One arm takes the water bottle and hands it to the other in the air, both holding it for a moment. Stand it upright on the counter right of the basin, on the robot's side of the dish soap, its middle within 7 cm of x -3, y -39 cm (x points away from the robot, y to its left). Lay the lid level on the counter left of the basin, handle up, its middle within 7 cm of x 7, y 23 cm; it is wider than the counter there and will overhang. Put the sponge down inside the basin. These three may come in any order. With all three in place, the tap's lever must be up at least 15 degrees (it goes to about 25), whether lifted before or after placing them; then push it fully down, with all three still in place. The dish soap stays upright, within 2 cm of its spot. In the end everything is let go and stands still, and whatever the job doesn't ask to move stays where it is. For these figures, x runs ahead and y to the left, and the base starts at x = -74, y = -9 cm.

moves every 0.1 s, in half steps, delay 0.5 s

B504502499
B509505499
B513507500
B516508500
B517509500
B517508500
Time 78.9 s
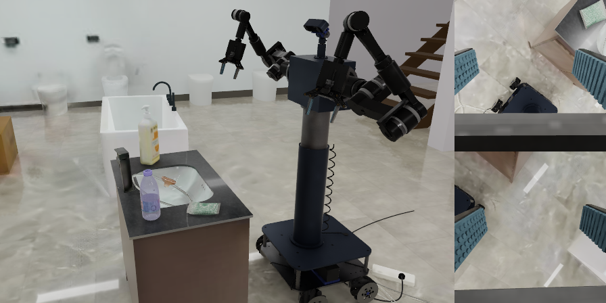C520 R496604835471595491417480551086 L581603602472595488415481550086 E500547

B518509500
B518509500
B518509500
B517509500
B517508500
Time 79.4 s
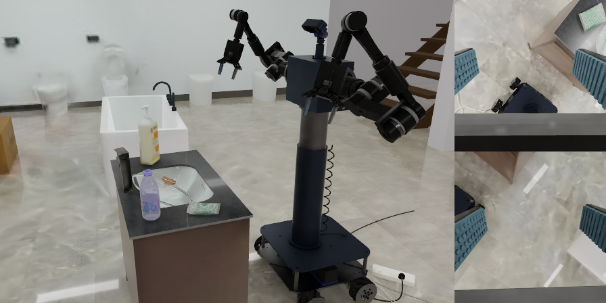C520 R492604831471595491417480551086 L577603598472595488415481550086 E500547

B517508500
B517508500
B517509499
B517509500
B517509500
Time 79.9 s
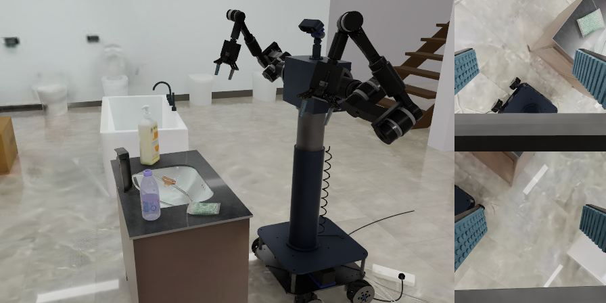C520 R488604827471595491417480551086 L573603594472595488415481550086 E500547

B518509500
B518508500
B518508500
B517508500
B517509500
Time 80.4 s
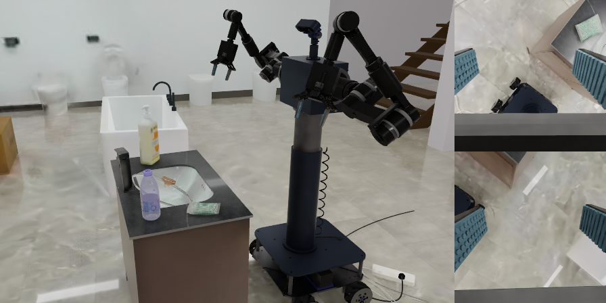C520 R483604822471595491417480551086 L569603589472595488415481550086 E500547

B517509500
B517509499
B517509500
B517509500
B517508500
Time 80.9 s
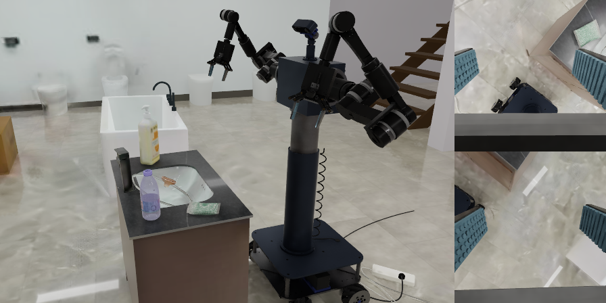C520 R479604818471595491417480551086 L564603585472595488415481550086 E500547

B517508500
B517508500
B517509500
B518509499
B518509499
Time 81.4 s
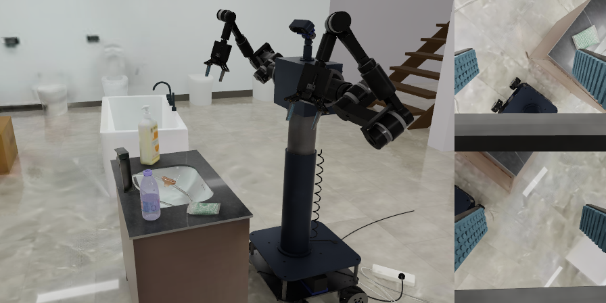C520 R474604814471595491417480551086 L560603580472595488415481550086 E500547

B518509500
B517509500
B517508500
B517508500
B517508500
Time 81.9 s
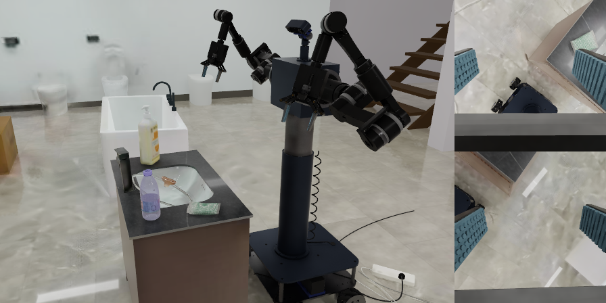C520 R470604809471595491417480551086 L555603576472595488415481550086 E500547

B517509500
B517509500
B517509500
B517509500
B517508499
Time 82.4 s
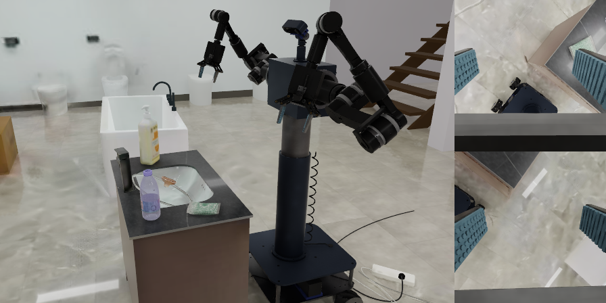C520 R466604805471595491417480551086 L551603572472595488415481550086 E500547

B518508499
B518508500
B518509500
B517509500
B517509500
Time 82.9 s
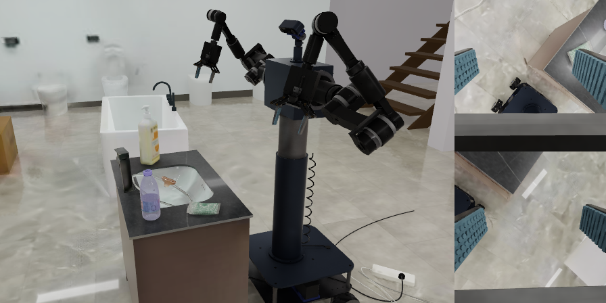C520 R461604800471595491417480551086 L547603567472595488415481550086 E500547

B517509500
B517509500
B517509500
B517508500
B517508500
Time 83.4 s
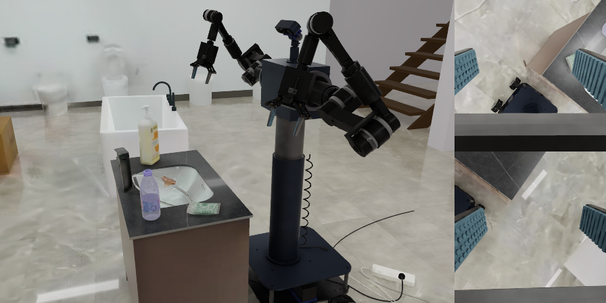C520 R457604796471595491417480551086 L542603563472595488415481550086 E500547

B513506500
B508504500
B504503500
hold
hold
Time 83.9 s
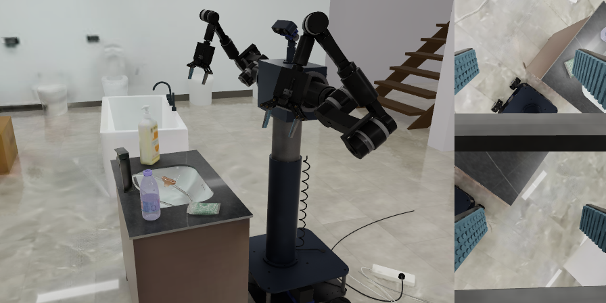C520 R452604792471595491417480551086 L538603558472595488415481550086 E500547

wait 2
L479510509496500500500
L459520519489498500500
L433534531483500500500
L415544539479500499500
L404548545477502500500
L399550548477504500500
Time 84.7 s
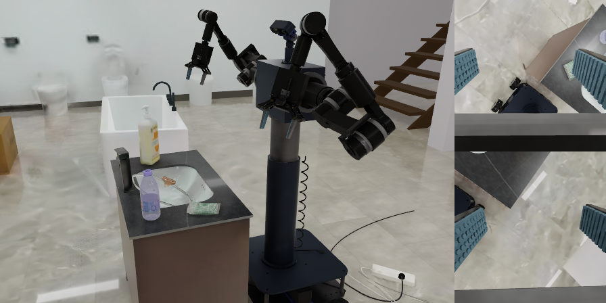C520 R451604790471595491416480551086 L535604557471595487415481549086 E500547

L398552550476508502500
L396554551476512502500
L398552550478514502500
L396552551480518503500
L396550551481520506500
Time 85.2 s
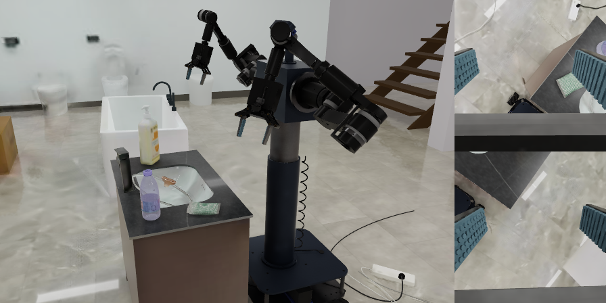C520 R451604790471595491416480551086 L513615567471591469414490551086 E500547

L395554553483522506500
L397554553485526505500
L397552553487528506500
L395552553491528507500
L397552553493530508500
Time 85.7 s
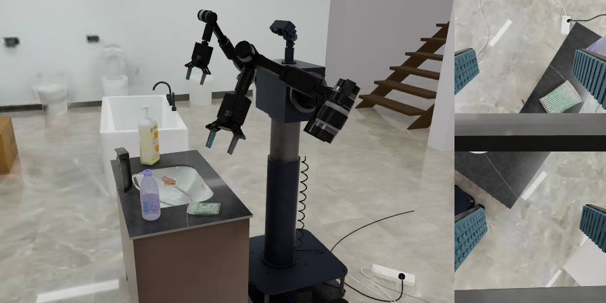C520 R451604790471595491416480551086 L484628579463582456422498563086 E500547

L403550549495530509500
L408546547499530508500
L430536534500522506500
L448528525500516504500
L473514516499510502500
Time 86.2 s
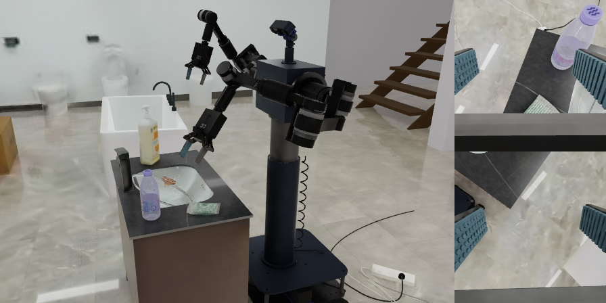C520 R451604790471595491416480551086 L456642593446574459441501580086 E500547

L494504504
hold
hold
hold
R499502485505508504500 L485516494
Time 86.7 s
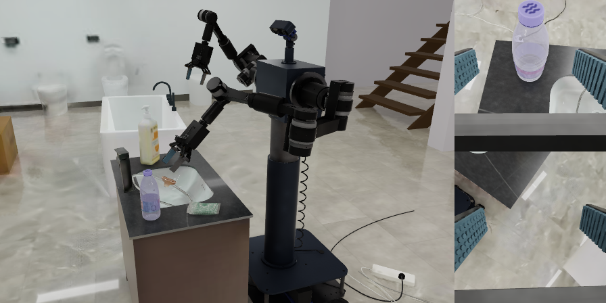C520 R451604790471595491416480551086 L439650601436571470457499590086 E500547

R499506470511514506500 L471532487
R497508450517520511500 L454550481
R498510435520528514500 L443564477
R499514421523528517500 L450558479
R498516412527528520500 L460548481
R499520406527526525500 L469538486
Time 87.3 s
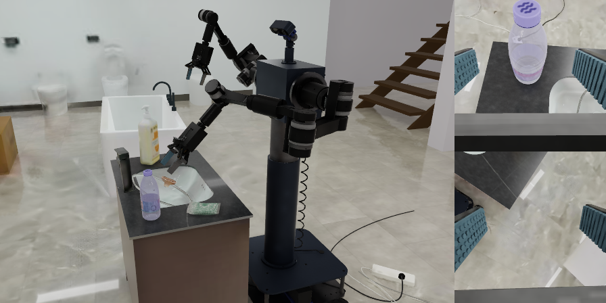C520 R451605787469595496420476555086 L436653599436570470457500590086 E500547

R497522397526524529500 L473532488
R498530389522516534500 L485518494500500500494
R500536385520510537500 L496506501500500500494
R500540383513502539500 L499500502500500500488
R499544380507494539500 L500500500500500500488
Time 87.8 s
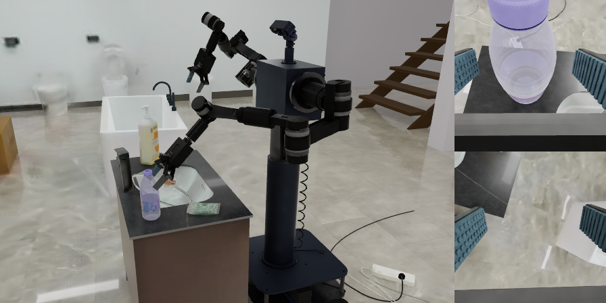C520 R450608766455586526446451569086 L423667594436571470457500590086 E500547

R500548383497486537500 L500500500500500500488
R502554384491482535500 L500500500500500500488
R500556385484478531500 L500478504500500500488
R501560387478474526500 L504458508500500500488
R501560394471472521500 L506436519500502500494
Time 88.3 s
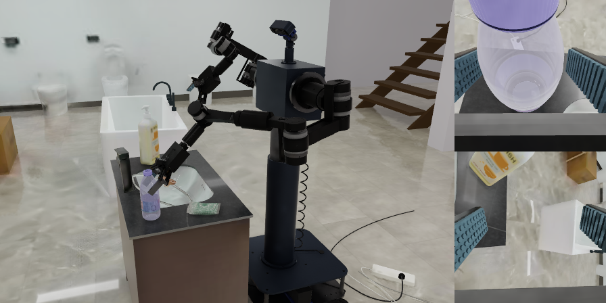C520 R449617736432561540475429566086 L421669593436570470457500590071 E500547

R502562396466472517500 L507418533500504500494
R501562404464474510500 L510430566500512500494
R504564410462476505500 L514450595500518500504
R502564415461476502500 L515476610500522500500
R500564419459476502500 L515492614500524500500
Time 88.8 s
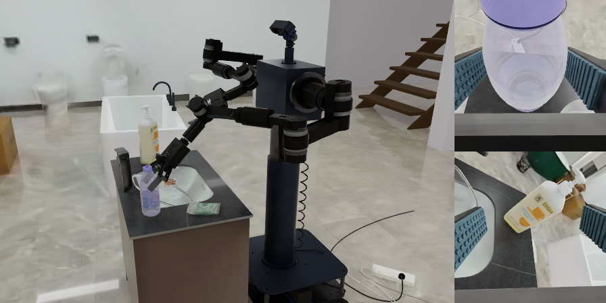C520 R448631706411544514480436574086 L422661595436570470457500591068 E500547

R501562423460478500500 L516498617500526500500
R502564426461480496500 L516498617500526500500
R501560430462480494500 L515498608500524500500
R500554436465482496500 L512498599500520500500
R500542453474486497500 L510498576500516500500
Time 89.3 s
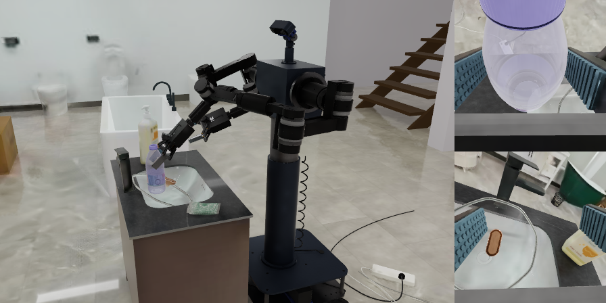C520 R448646680409536478464464586086 L426651618432571480472500596068 E500547

R500532466482490497500 L509500561500514500500
R499518485492496499500 L504500529
R500506496 L502500507
hold
hold
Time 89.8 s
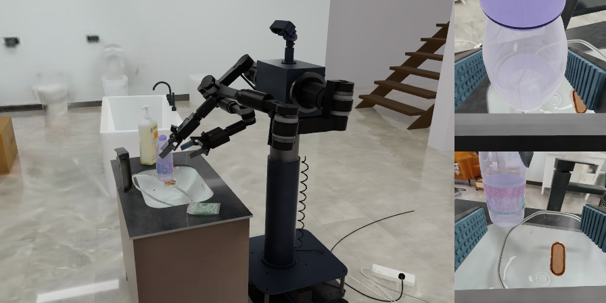C520 R449660662417527452449496586086 L430650647430571495493500600068 E500547

R487508489
R472518477
R452524467
R441524457
R444518462
R454512470
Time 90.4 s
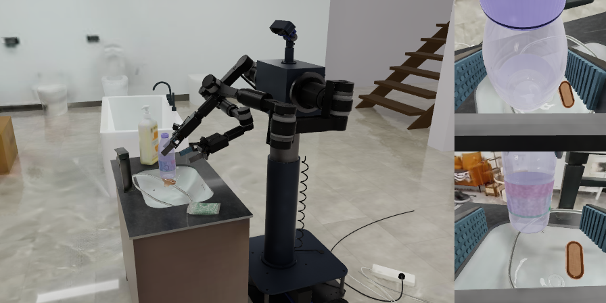C520 R447663660418525449447499585086 L430650649430571497496500600068 E500547

R462510475
R468508477
R483504487500500500494
R495500496500500500494
R500500500500500500494
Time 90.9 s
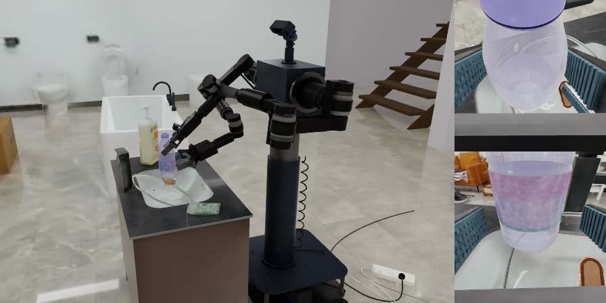C520 R434668651418526449447499585086 L430650649430571497496500600068 E500547

R501498498500500500488
R500500500500500500488
R500500500500500500488
R500500500500500500488
R500500500500500500494
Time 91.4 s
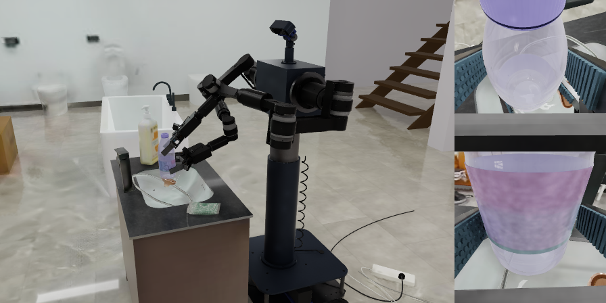C520 R429670648418526449447499585079 L430650649430571497496500600068 E500547

R500500500500500500494
R500500500500500500494
R500500500500500500504
L498500499500500500517
L498500499500500500517
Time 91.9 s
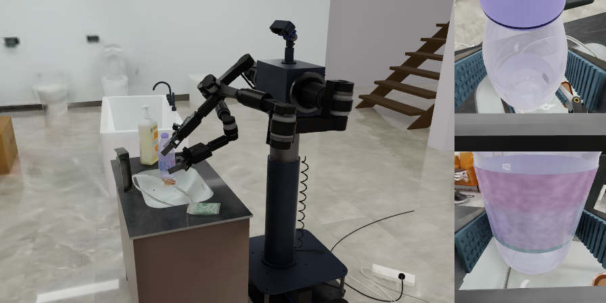C520 R430670648418526449447499585069 L430650649430571497496500600068 E500547

L500500500500500500515
L500500500500500500506
L516482502
L536464501
L560442499
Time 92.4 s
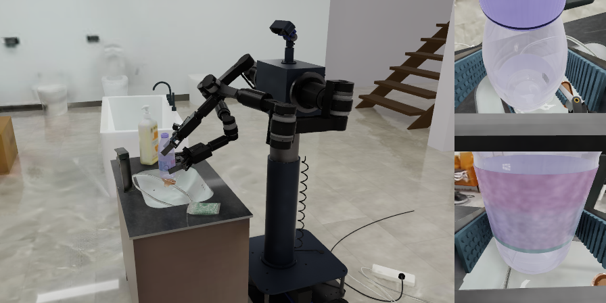C520 R430670648418526449447499585069 L430650649429571497496500600078 E500547

L577428499
R500500523500506500500 L585464465500502487500
R500498547500512500500 L588504435499504474500
R501498579500522500500 L578536416499504468500
R501498603500528500500 L571558411502506467500
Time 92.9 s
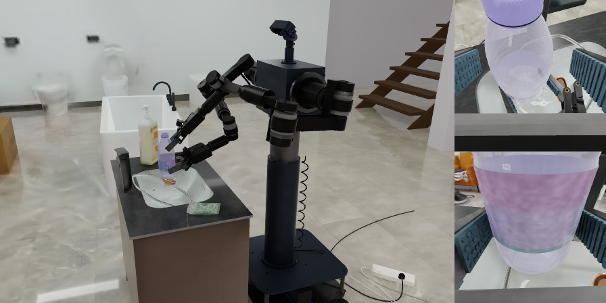C520 R430670648418526449447499585069 L437643651429571498497500600083 E500547

R500498615500530500500 L568568408502504467500
R500498621500532500500 L567568410500504466500
R501500624500534500500 L564574415501504468500
R499502623500532500500 L560578420502504473500
R499504623500530500500 L552586430501502481500
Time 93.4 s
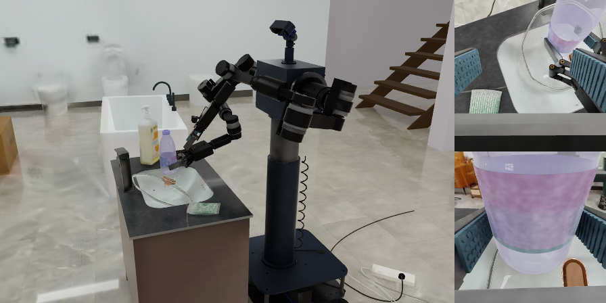C520 R430669663411526462460500592069 L459645635446584500502501600083 E500547

R498506625500530500500 L545590442500500489500
R498508625500528500500 L532576459
R497510625500526500500 L521560472
R495512624500524500500 L509530486
R495514624502522501500 L503508497
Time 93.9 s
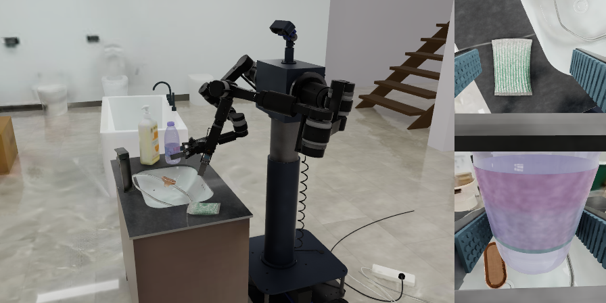C520 R430669696404526489489500599069 L475666613470595502507500600083 E500547

R496518625503522499500
R496520625501522498500
R494538609500518500500
R494556592502514501500
R495558554502508501500
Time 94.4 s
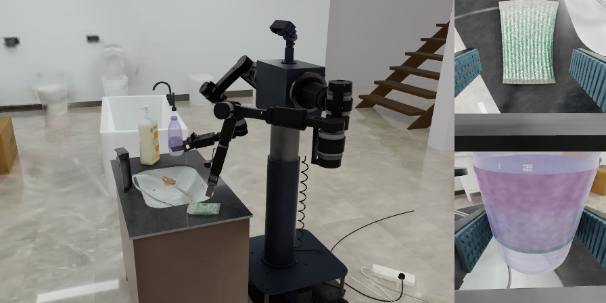C520 R429672728404526512512500599069 L481678607473596502507500600083 E500547

R497556526
R498540510
R500528506
R499514502
hold
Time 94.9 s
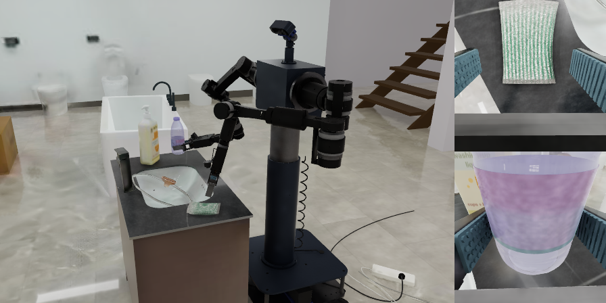C520 R427682754407526526527500596069 L481678607473596502507500600083 E500547

hold
hold
R500500500500500500516 L494520500
R500500500500500500516 L489540500
R500500500500500500514 L485560499
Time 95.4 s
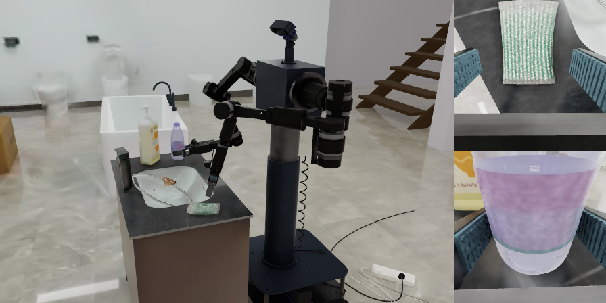C520 R427688755407525526527500596069 L481678607473596502507500600083 E500547

R500500500500500500506 L483570500
L485556501
L489540502
R521494495 L492534504
R543488488 L493532502
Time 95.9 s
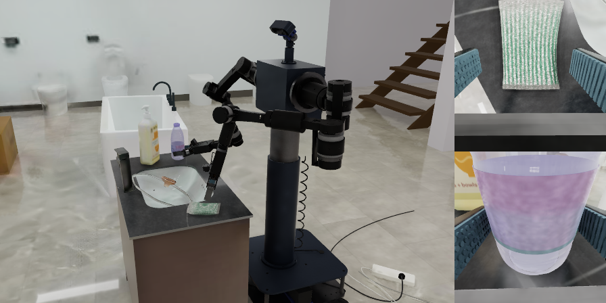C520 R427688755407525526527500596082 L478685606472596502506500600083 E500547

R570480477 L496518500500500500494
R589476467 L499506502500500500494
R566484431500486496500 L500500500500500500494
R542492394500474494500 L500500500500500500488
R519496379501470496500 L500500500500500500488
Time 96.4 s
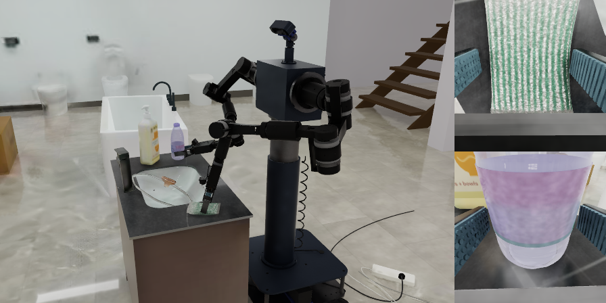C520 R431688754407525526527500596082 L475697606472596502506500600083 E500547

R508500375501468496500 L500500500500500500488
R504500375501468496496 L500476500500500500488
R502500379501470496500 L500450500500500500494
R501500377501468496494 L495420496500498500494
R502500375502468494493 L491398490500496500494
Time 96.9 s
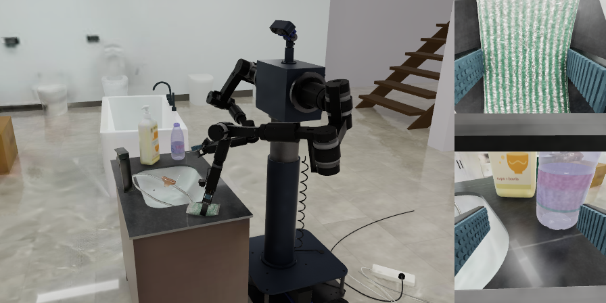C520 R446684733405528512512498599082 L475698606472596502506500600072 E500547

R502500386502470494489 L478388479500488500504
R501498387501472496492 L465384468500482500500
R500500415501478498495 L456390462500478500500
R500498438501484498500 L452394457500474500500
R501498468501492498500 L450398456499474502500
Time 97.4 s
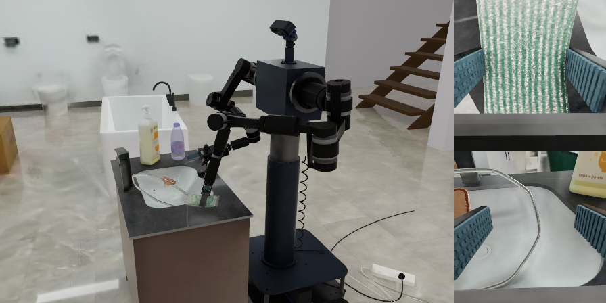C520 R446684700407532484482496598076 L474683606472596501505500600072 E500547

R501498492 L455406460499476502500
L465424468500482500500
L474446478500488500500
L485472488500494500500
L494492498
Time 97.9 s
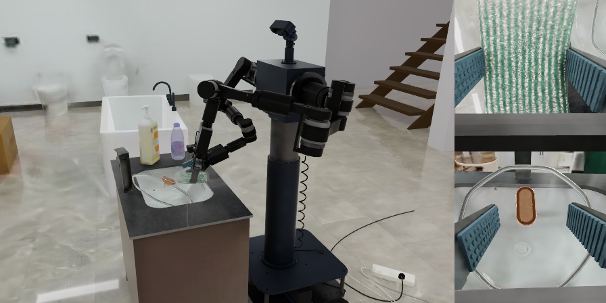C520 R447684680412534468464496593066 L463654594473596495483500599072 E500547

hold
hold
hold
hold
R485512494500500500495
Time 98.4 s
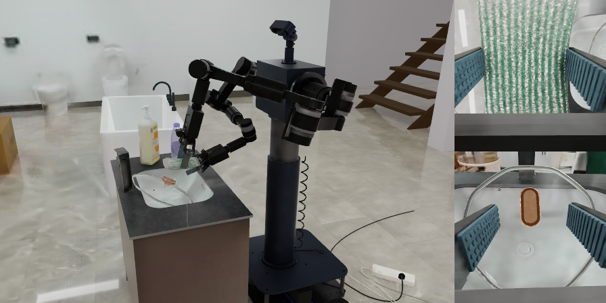C520 R447684680412535468464496593066 L457641589473596492473500596072 E500547

R470524489501498498495
R449534481499498497490
R436542476499498497494
R438538477
R446530478
R458522482
R467514486
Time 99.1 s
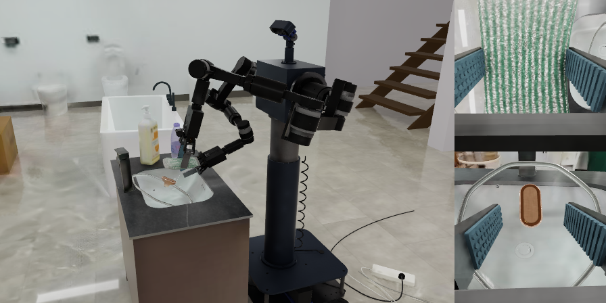C520 R441689678413536467464497593059 L457641589473596492473500596072 E500547

R484506492501500498460
R494502498501500498460
R498500499498500499460
R500500500500500500465
R500500500500500500465
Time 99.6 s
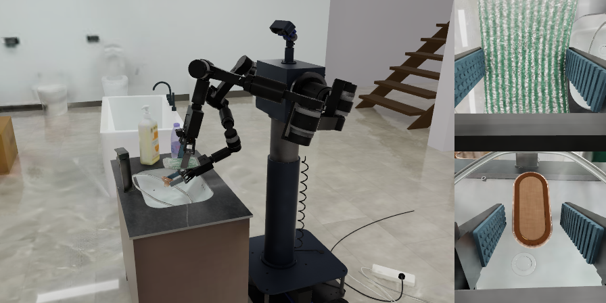C520 R428697673413536467463496593055 L457641589473596492473500596072 E500547

R500500500500500500465
R504484500500500494490
R510466497502500488490
R513442499506500479490
R518420498507498475490
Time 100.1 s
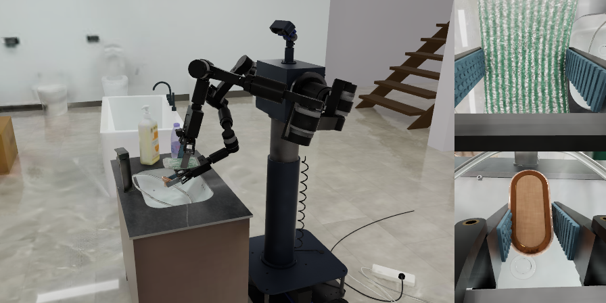C520 R427697673413537467463496593035 L457641589473596492473500596072 E500547

R523412485509494471490
R530408471509490469490
R534430444508480477490
R538450420508472484490
R538478408506468489490
R537492401502466494490
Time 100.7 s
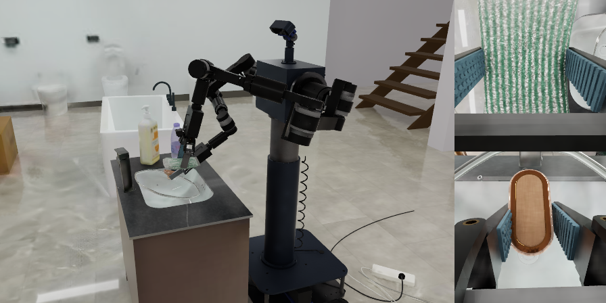C520 R433684672425558468461499592035 L457641589473596492473500596072 E500547

R542500398502464494490
R542500398504464495490
R542500398502464494490
R539502401501464496490
R543502396501464496490
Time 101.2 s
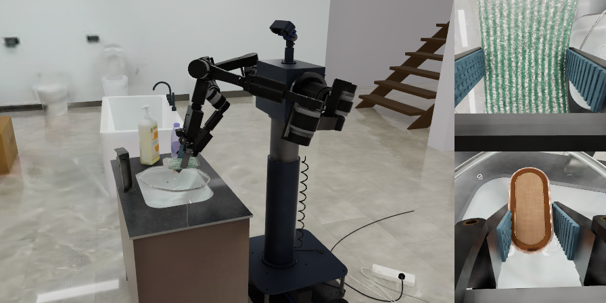C520 R443674652443570456439500579035 L457641589473596492473500596072 E500547

R544502399504466495490
R546502398502466494490
R544502399502466494490
R535524423502474494490
R529544445500484494490
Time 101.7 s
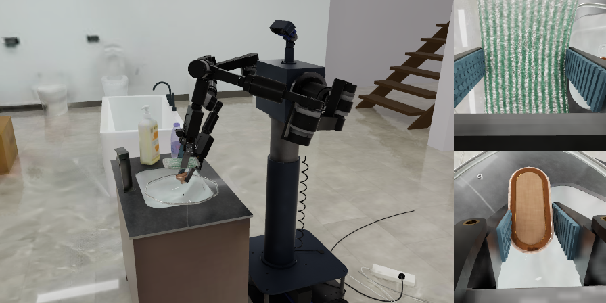C520 R453675625464574443415500553035 L457641589473596492473500596072 E500547

R517546470499490497490
R510536489
R503528499
R503524499
R501512498
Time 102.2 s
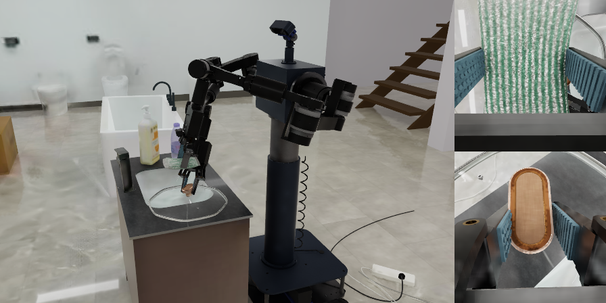C520 R461680604482576438404501529035 L457641589473596492473500596072 E500547

hold
hold
hold
R503500499501502498525
R503500499501502498525
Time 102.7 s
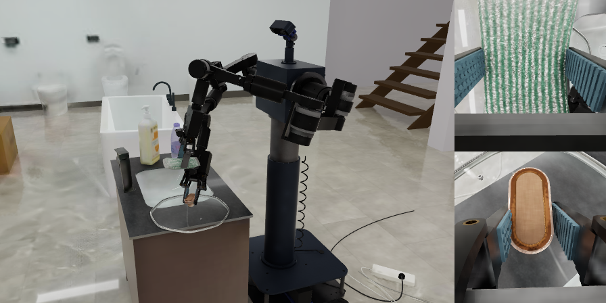C520 R462686602483576437403500526035 L457641589473596492473500596072 E500547

R503500499501500498524
R497500501501498503509
R500476506
R504452512
R491426531500500506500
R481412546501500513500
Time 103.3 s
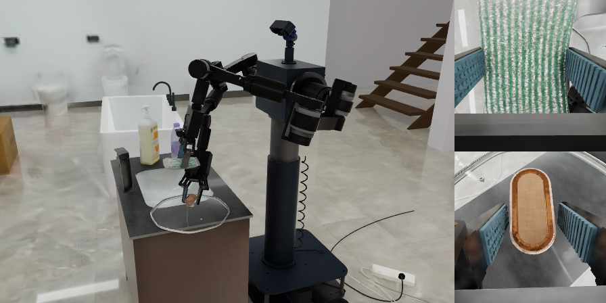C520 R463686602484576437404502527057 L457641589473596492473500596072 E500547

R455428569503498531500
R436448587502498546500
R424460595503498550500
R425464594503498548500
R426466596503498550492
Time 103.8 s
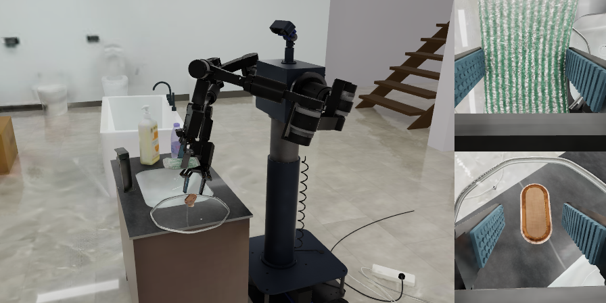C520 R463673607481575437404499527058 L457641589473596492473500596072 E500547

R428468595505498551492
R427470592505498549485 L498510523500504500500
R425472592506500547493 L494518545499506502500
R422478588510502547488 L488530577499510502500
R422484582514504548492 L483538596501514503500
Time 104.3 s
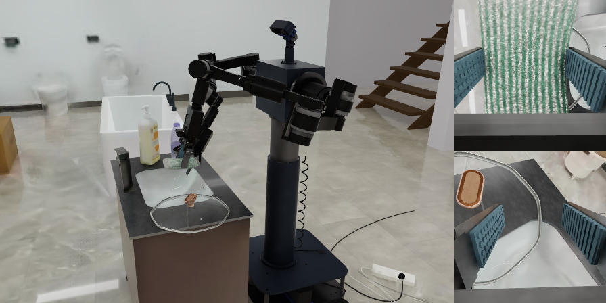C520 R446660631452561437413457525057 L457641589473596492473500596072 E500547

R421490575517506545486 L482544611501516503500
R420496571520506544492 L483548615499516504500
R419500564523508543493 L484548618499516504500
R419506557523512541500 L484548618499516502500
R423506552524512539500 L483548620499518502500
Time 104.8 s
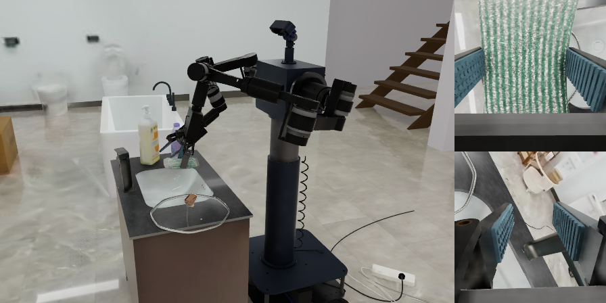C520 R429653652431541440437425521037 L455646601472596494478500598072 E500547

R429506548523510536500 L483548620500518504500
R444502537517506528500 L483552613501516503500
R459504530514506520500 L482560611499514502500
R477502515507504511500 L484580594499512502500
R494502504 L486596578499510502500
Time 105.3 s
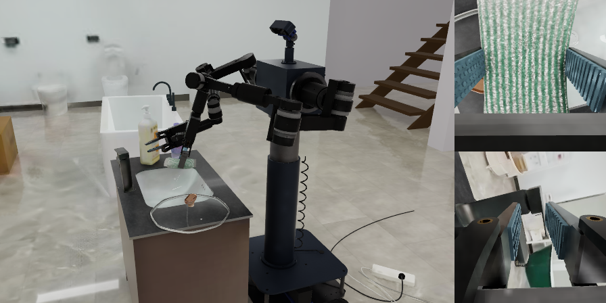C520 R406652670414518453477403506025 L450660635468595499495500600072 E500547

L488612555
L492622540
L492622527
L494626521
L498622512
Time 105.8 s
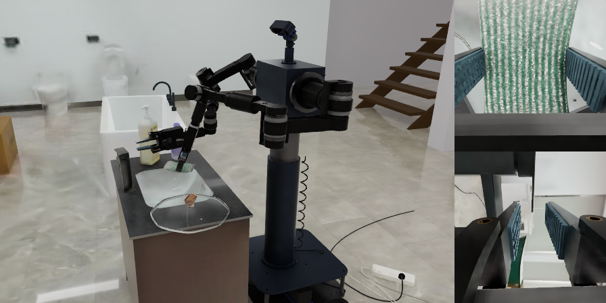C520 R396653677410508458493400497025 L444679660466594502507500600071 E500547

L502618507
L504596501
L504574501
L502554501
L504540501
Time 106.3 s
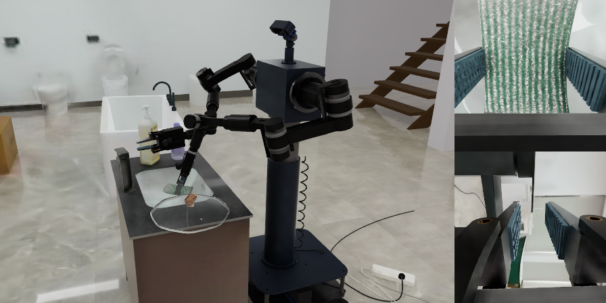C520 R396653677410508458493400497025 L442711666466594502508501600071 E500547

L502520501
L501506503
hold
hold
hold
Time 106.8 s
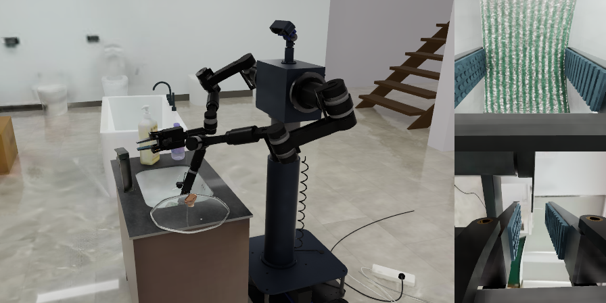C520 R396653677410508458493400497025 L442730666466594502508500600071 E500547

R481500489 L500500500500500500515
R463500480 L500502500500500500515
R441500470 L500502500500500500512
R427502462 L500500500500500500506
R434496465 L500474500
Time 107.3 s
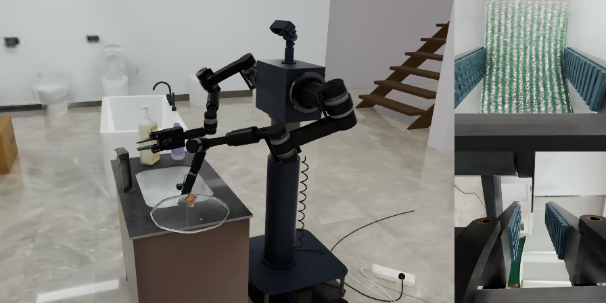C520 R396653677410508458493400497025 L442730666465594502508501600071 E500547

R447492472 L499448502
R470484483 L497414501
R491476495 L497392501
R499474497 L500378494
R498476499 L506374485
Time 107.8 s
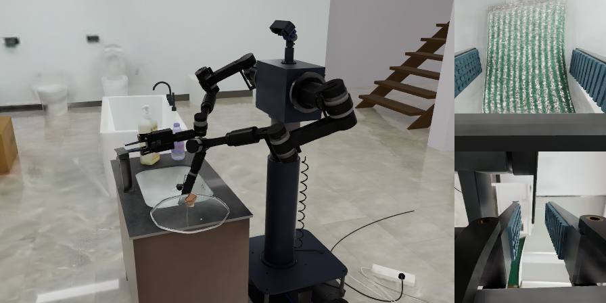C520 R381653670409508458493400496025 L443729667466594502508501600082 E500547

R500476500 L520378465
R499476502 L530386447
R497484501 L538394433
R497494501 L541396430
L541400430
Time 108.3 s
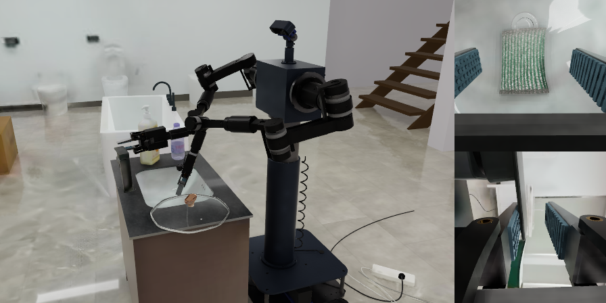C520 R378649667410509458492400497025 L443700667466594503508500600082 E500547

L538406433
L529430451
L520446463
L510472480
L500492494
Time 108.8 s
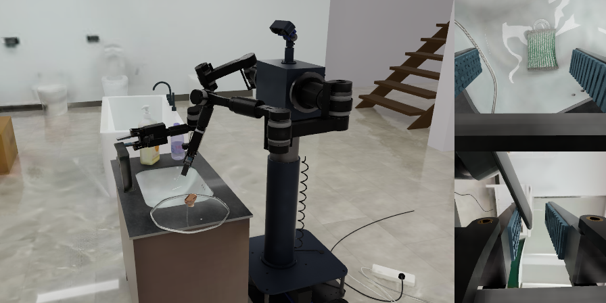C520 R378646667410508458492400497025 L454672652466594503509501600082 E500547

hold
hold
R501516498
R501532498
R502540501
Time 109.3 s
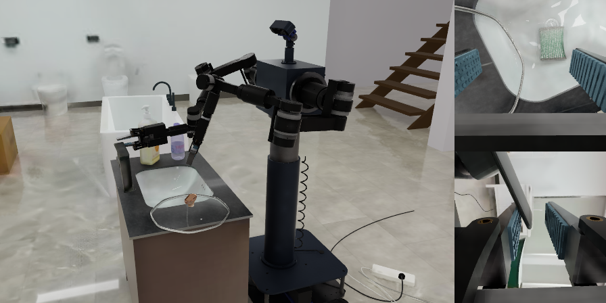C520 R377646667410508458492400497025 L459660643466594502508500600082 E500547

R502542501
R503538499
R503532499
R501524498
R501522498
R503512499
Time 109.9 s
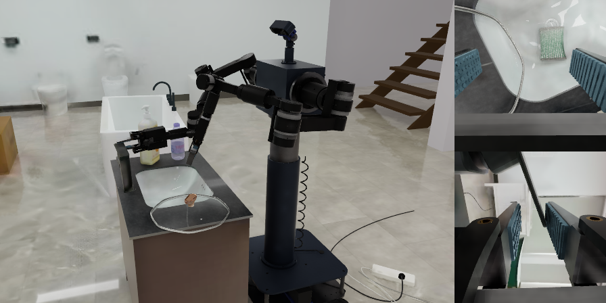C520 R377652668409507458494400497025 L459660644466594502508500600082 E500547

R502506501
R508486503
R513468505
R543470522
R573478538
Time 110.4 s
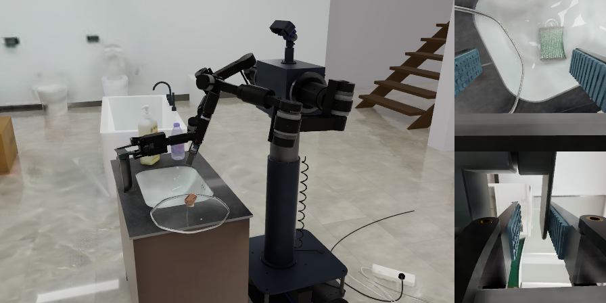C520 R377656667409506458494400497025 L459660644466594502508500600082 E500547

R584486544501500498534
R584486544501500498534
R568490536500500500540
R550494527500500500533
R525498513500500500523
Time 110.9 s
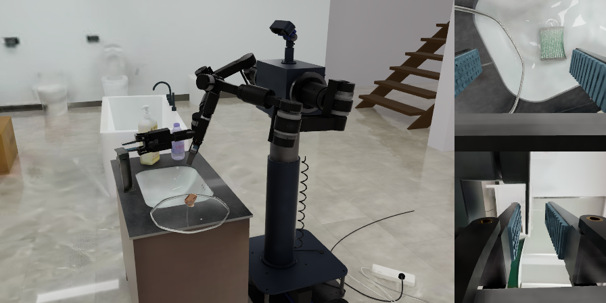C520 R387651670410507458493400497025 L459660643466594502508500600082 E500547

R507500505500502500512
hold
hold
hold
hold
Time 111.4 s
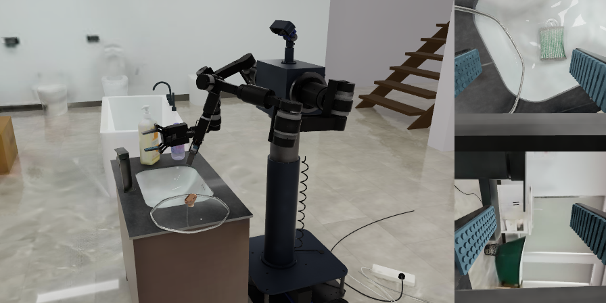C520 R403648678410508457492400497080 L459660644466594502508500600082 E500547

hold
hold
hold
hold
hold
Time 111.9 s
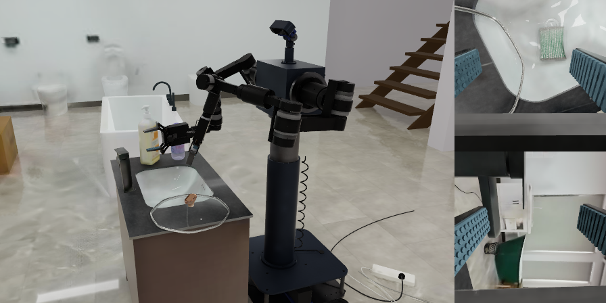C520 R402649679409508458493400497082 L459660644466594502508500600082 E500547

hold
hold
hold
hold
hold
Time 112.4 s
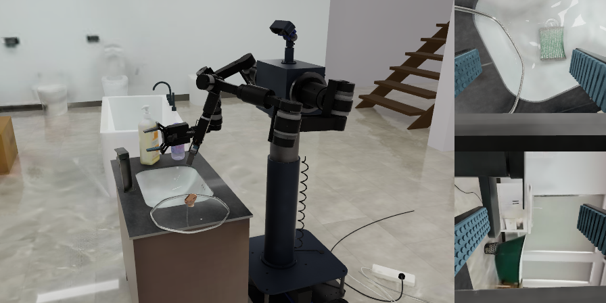C520 R402649679409508458493400497082 L459660644466594502508500600082 E500547

done
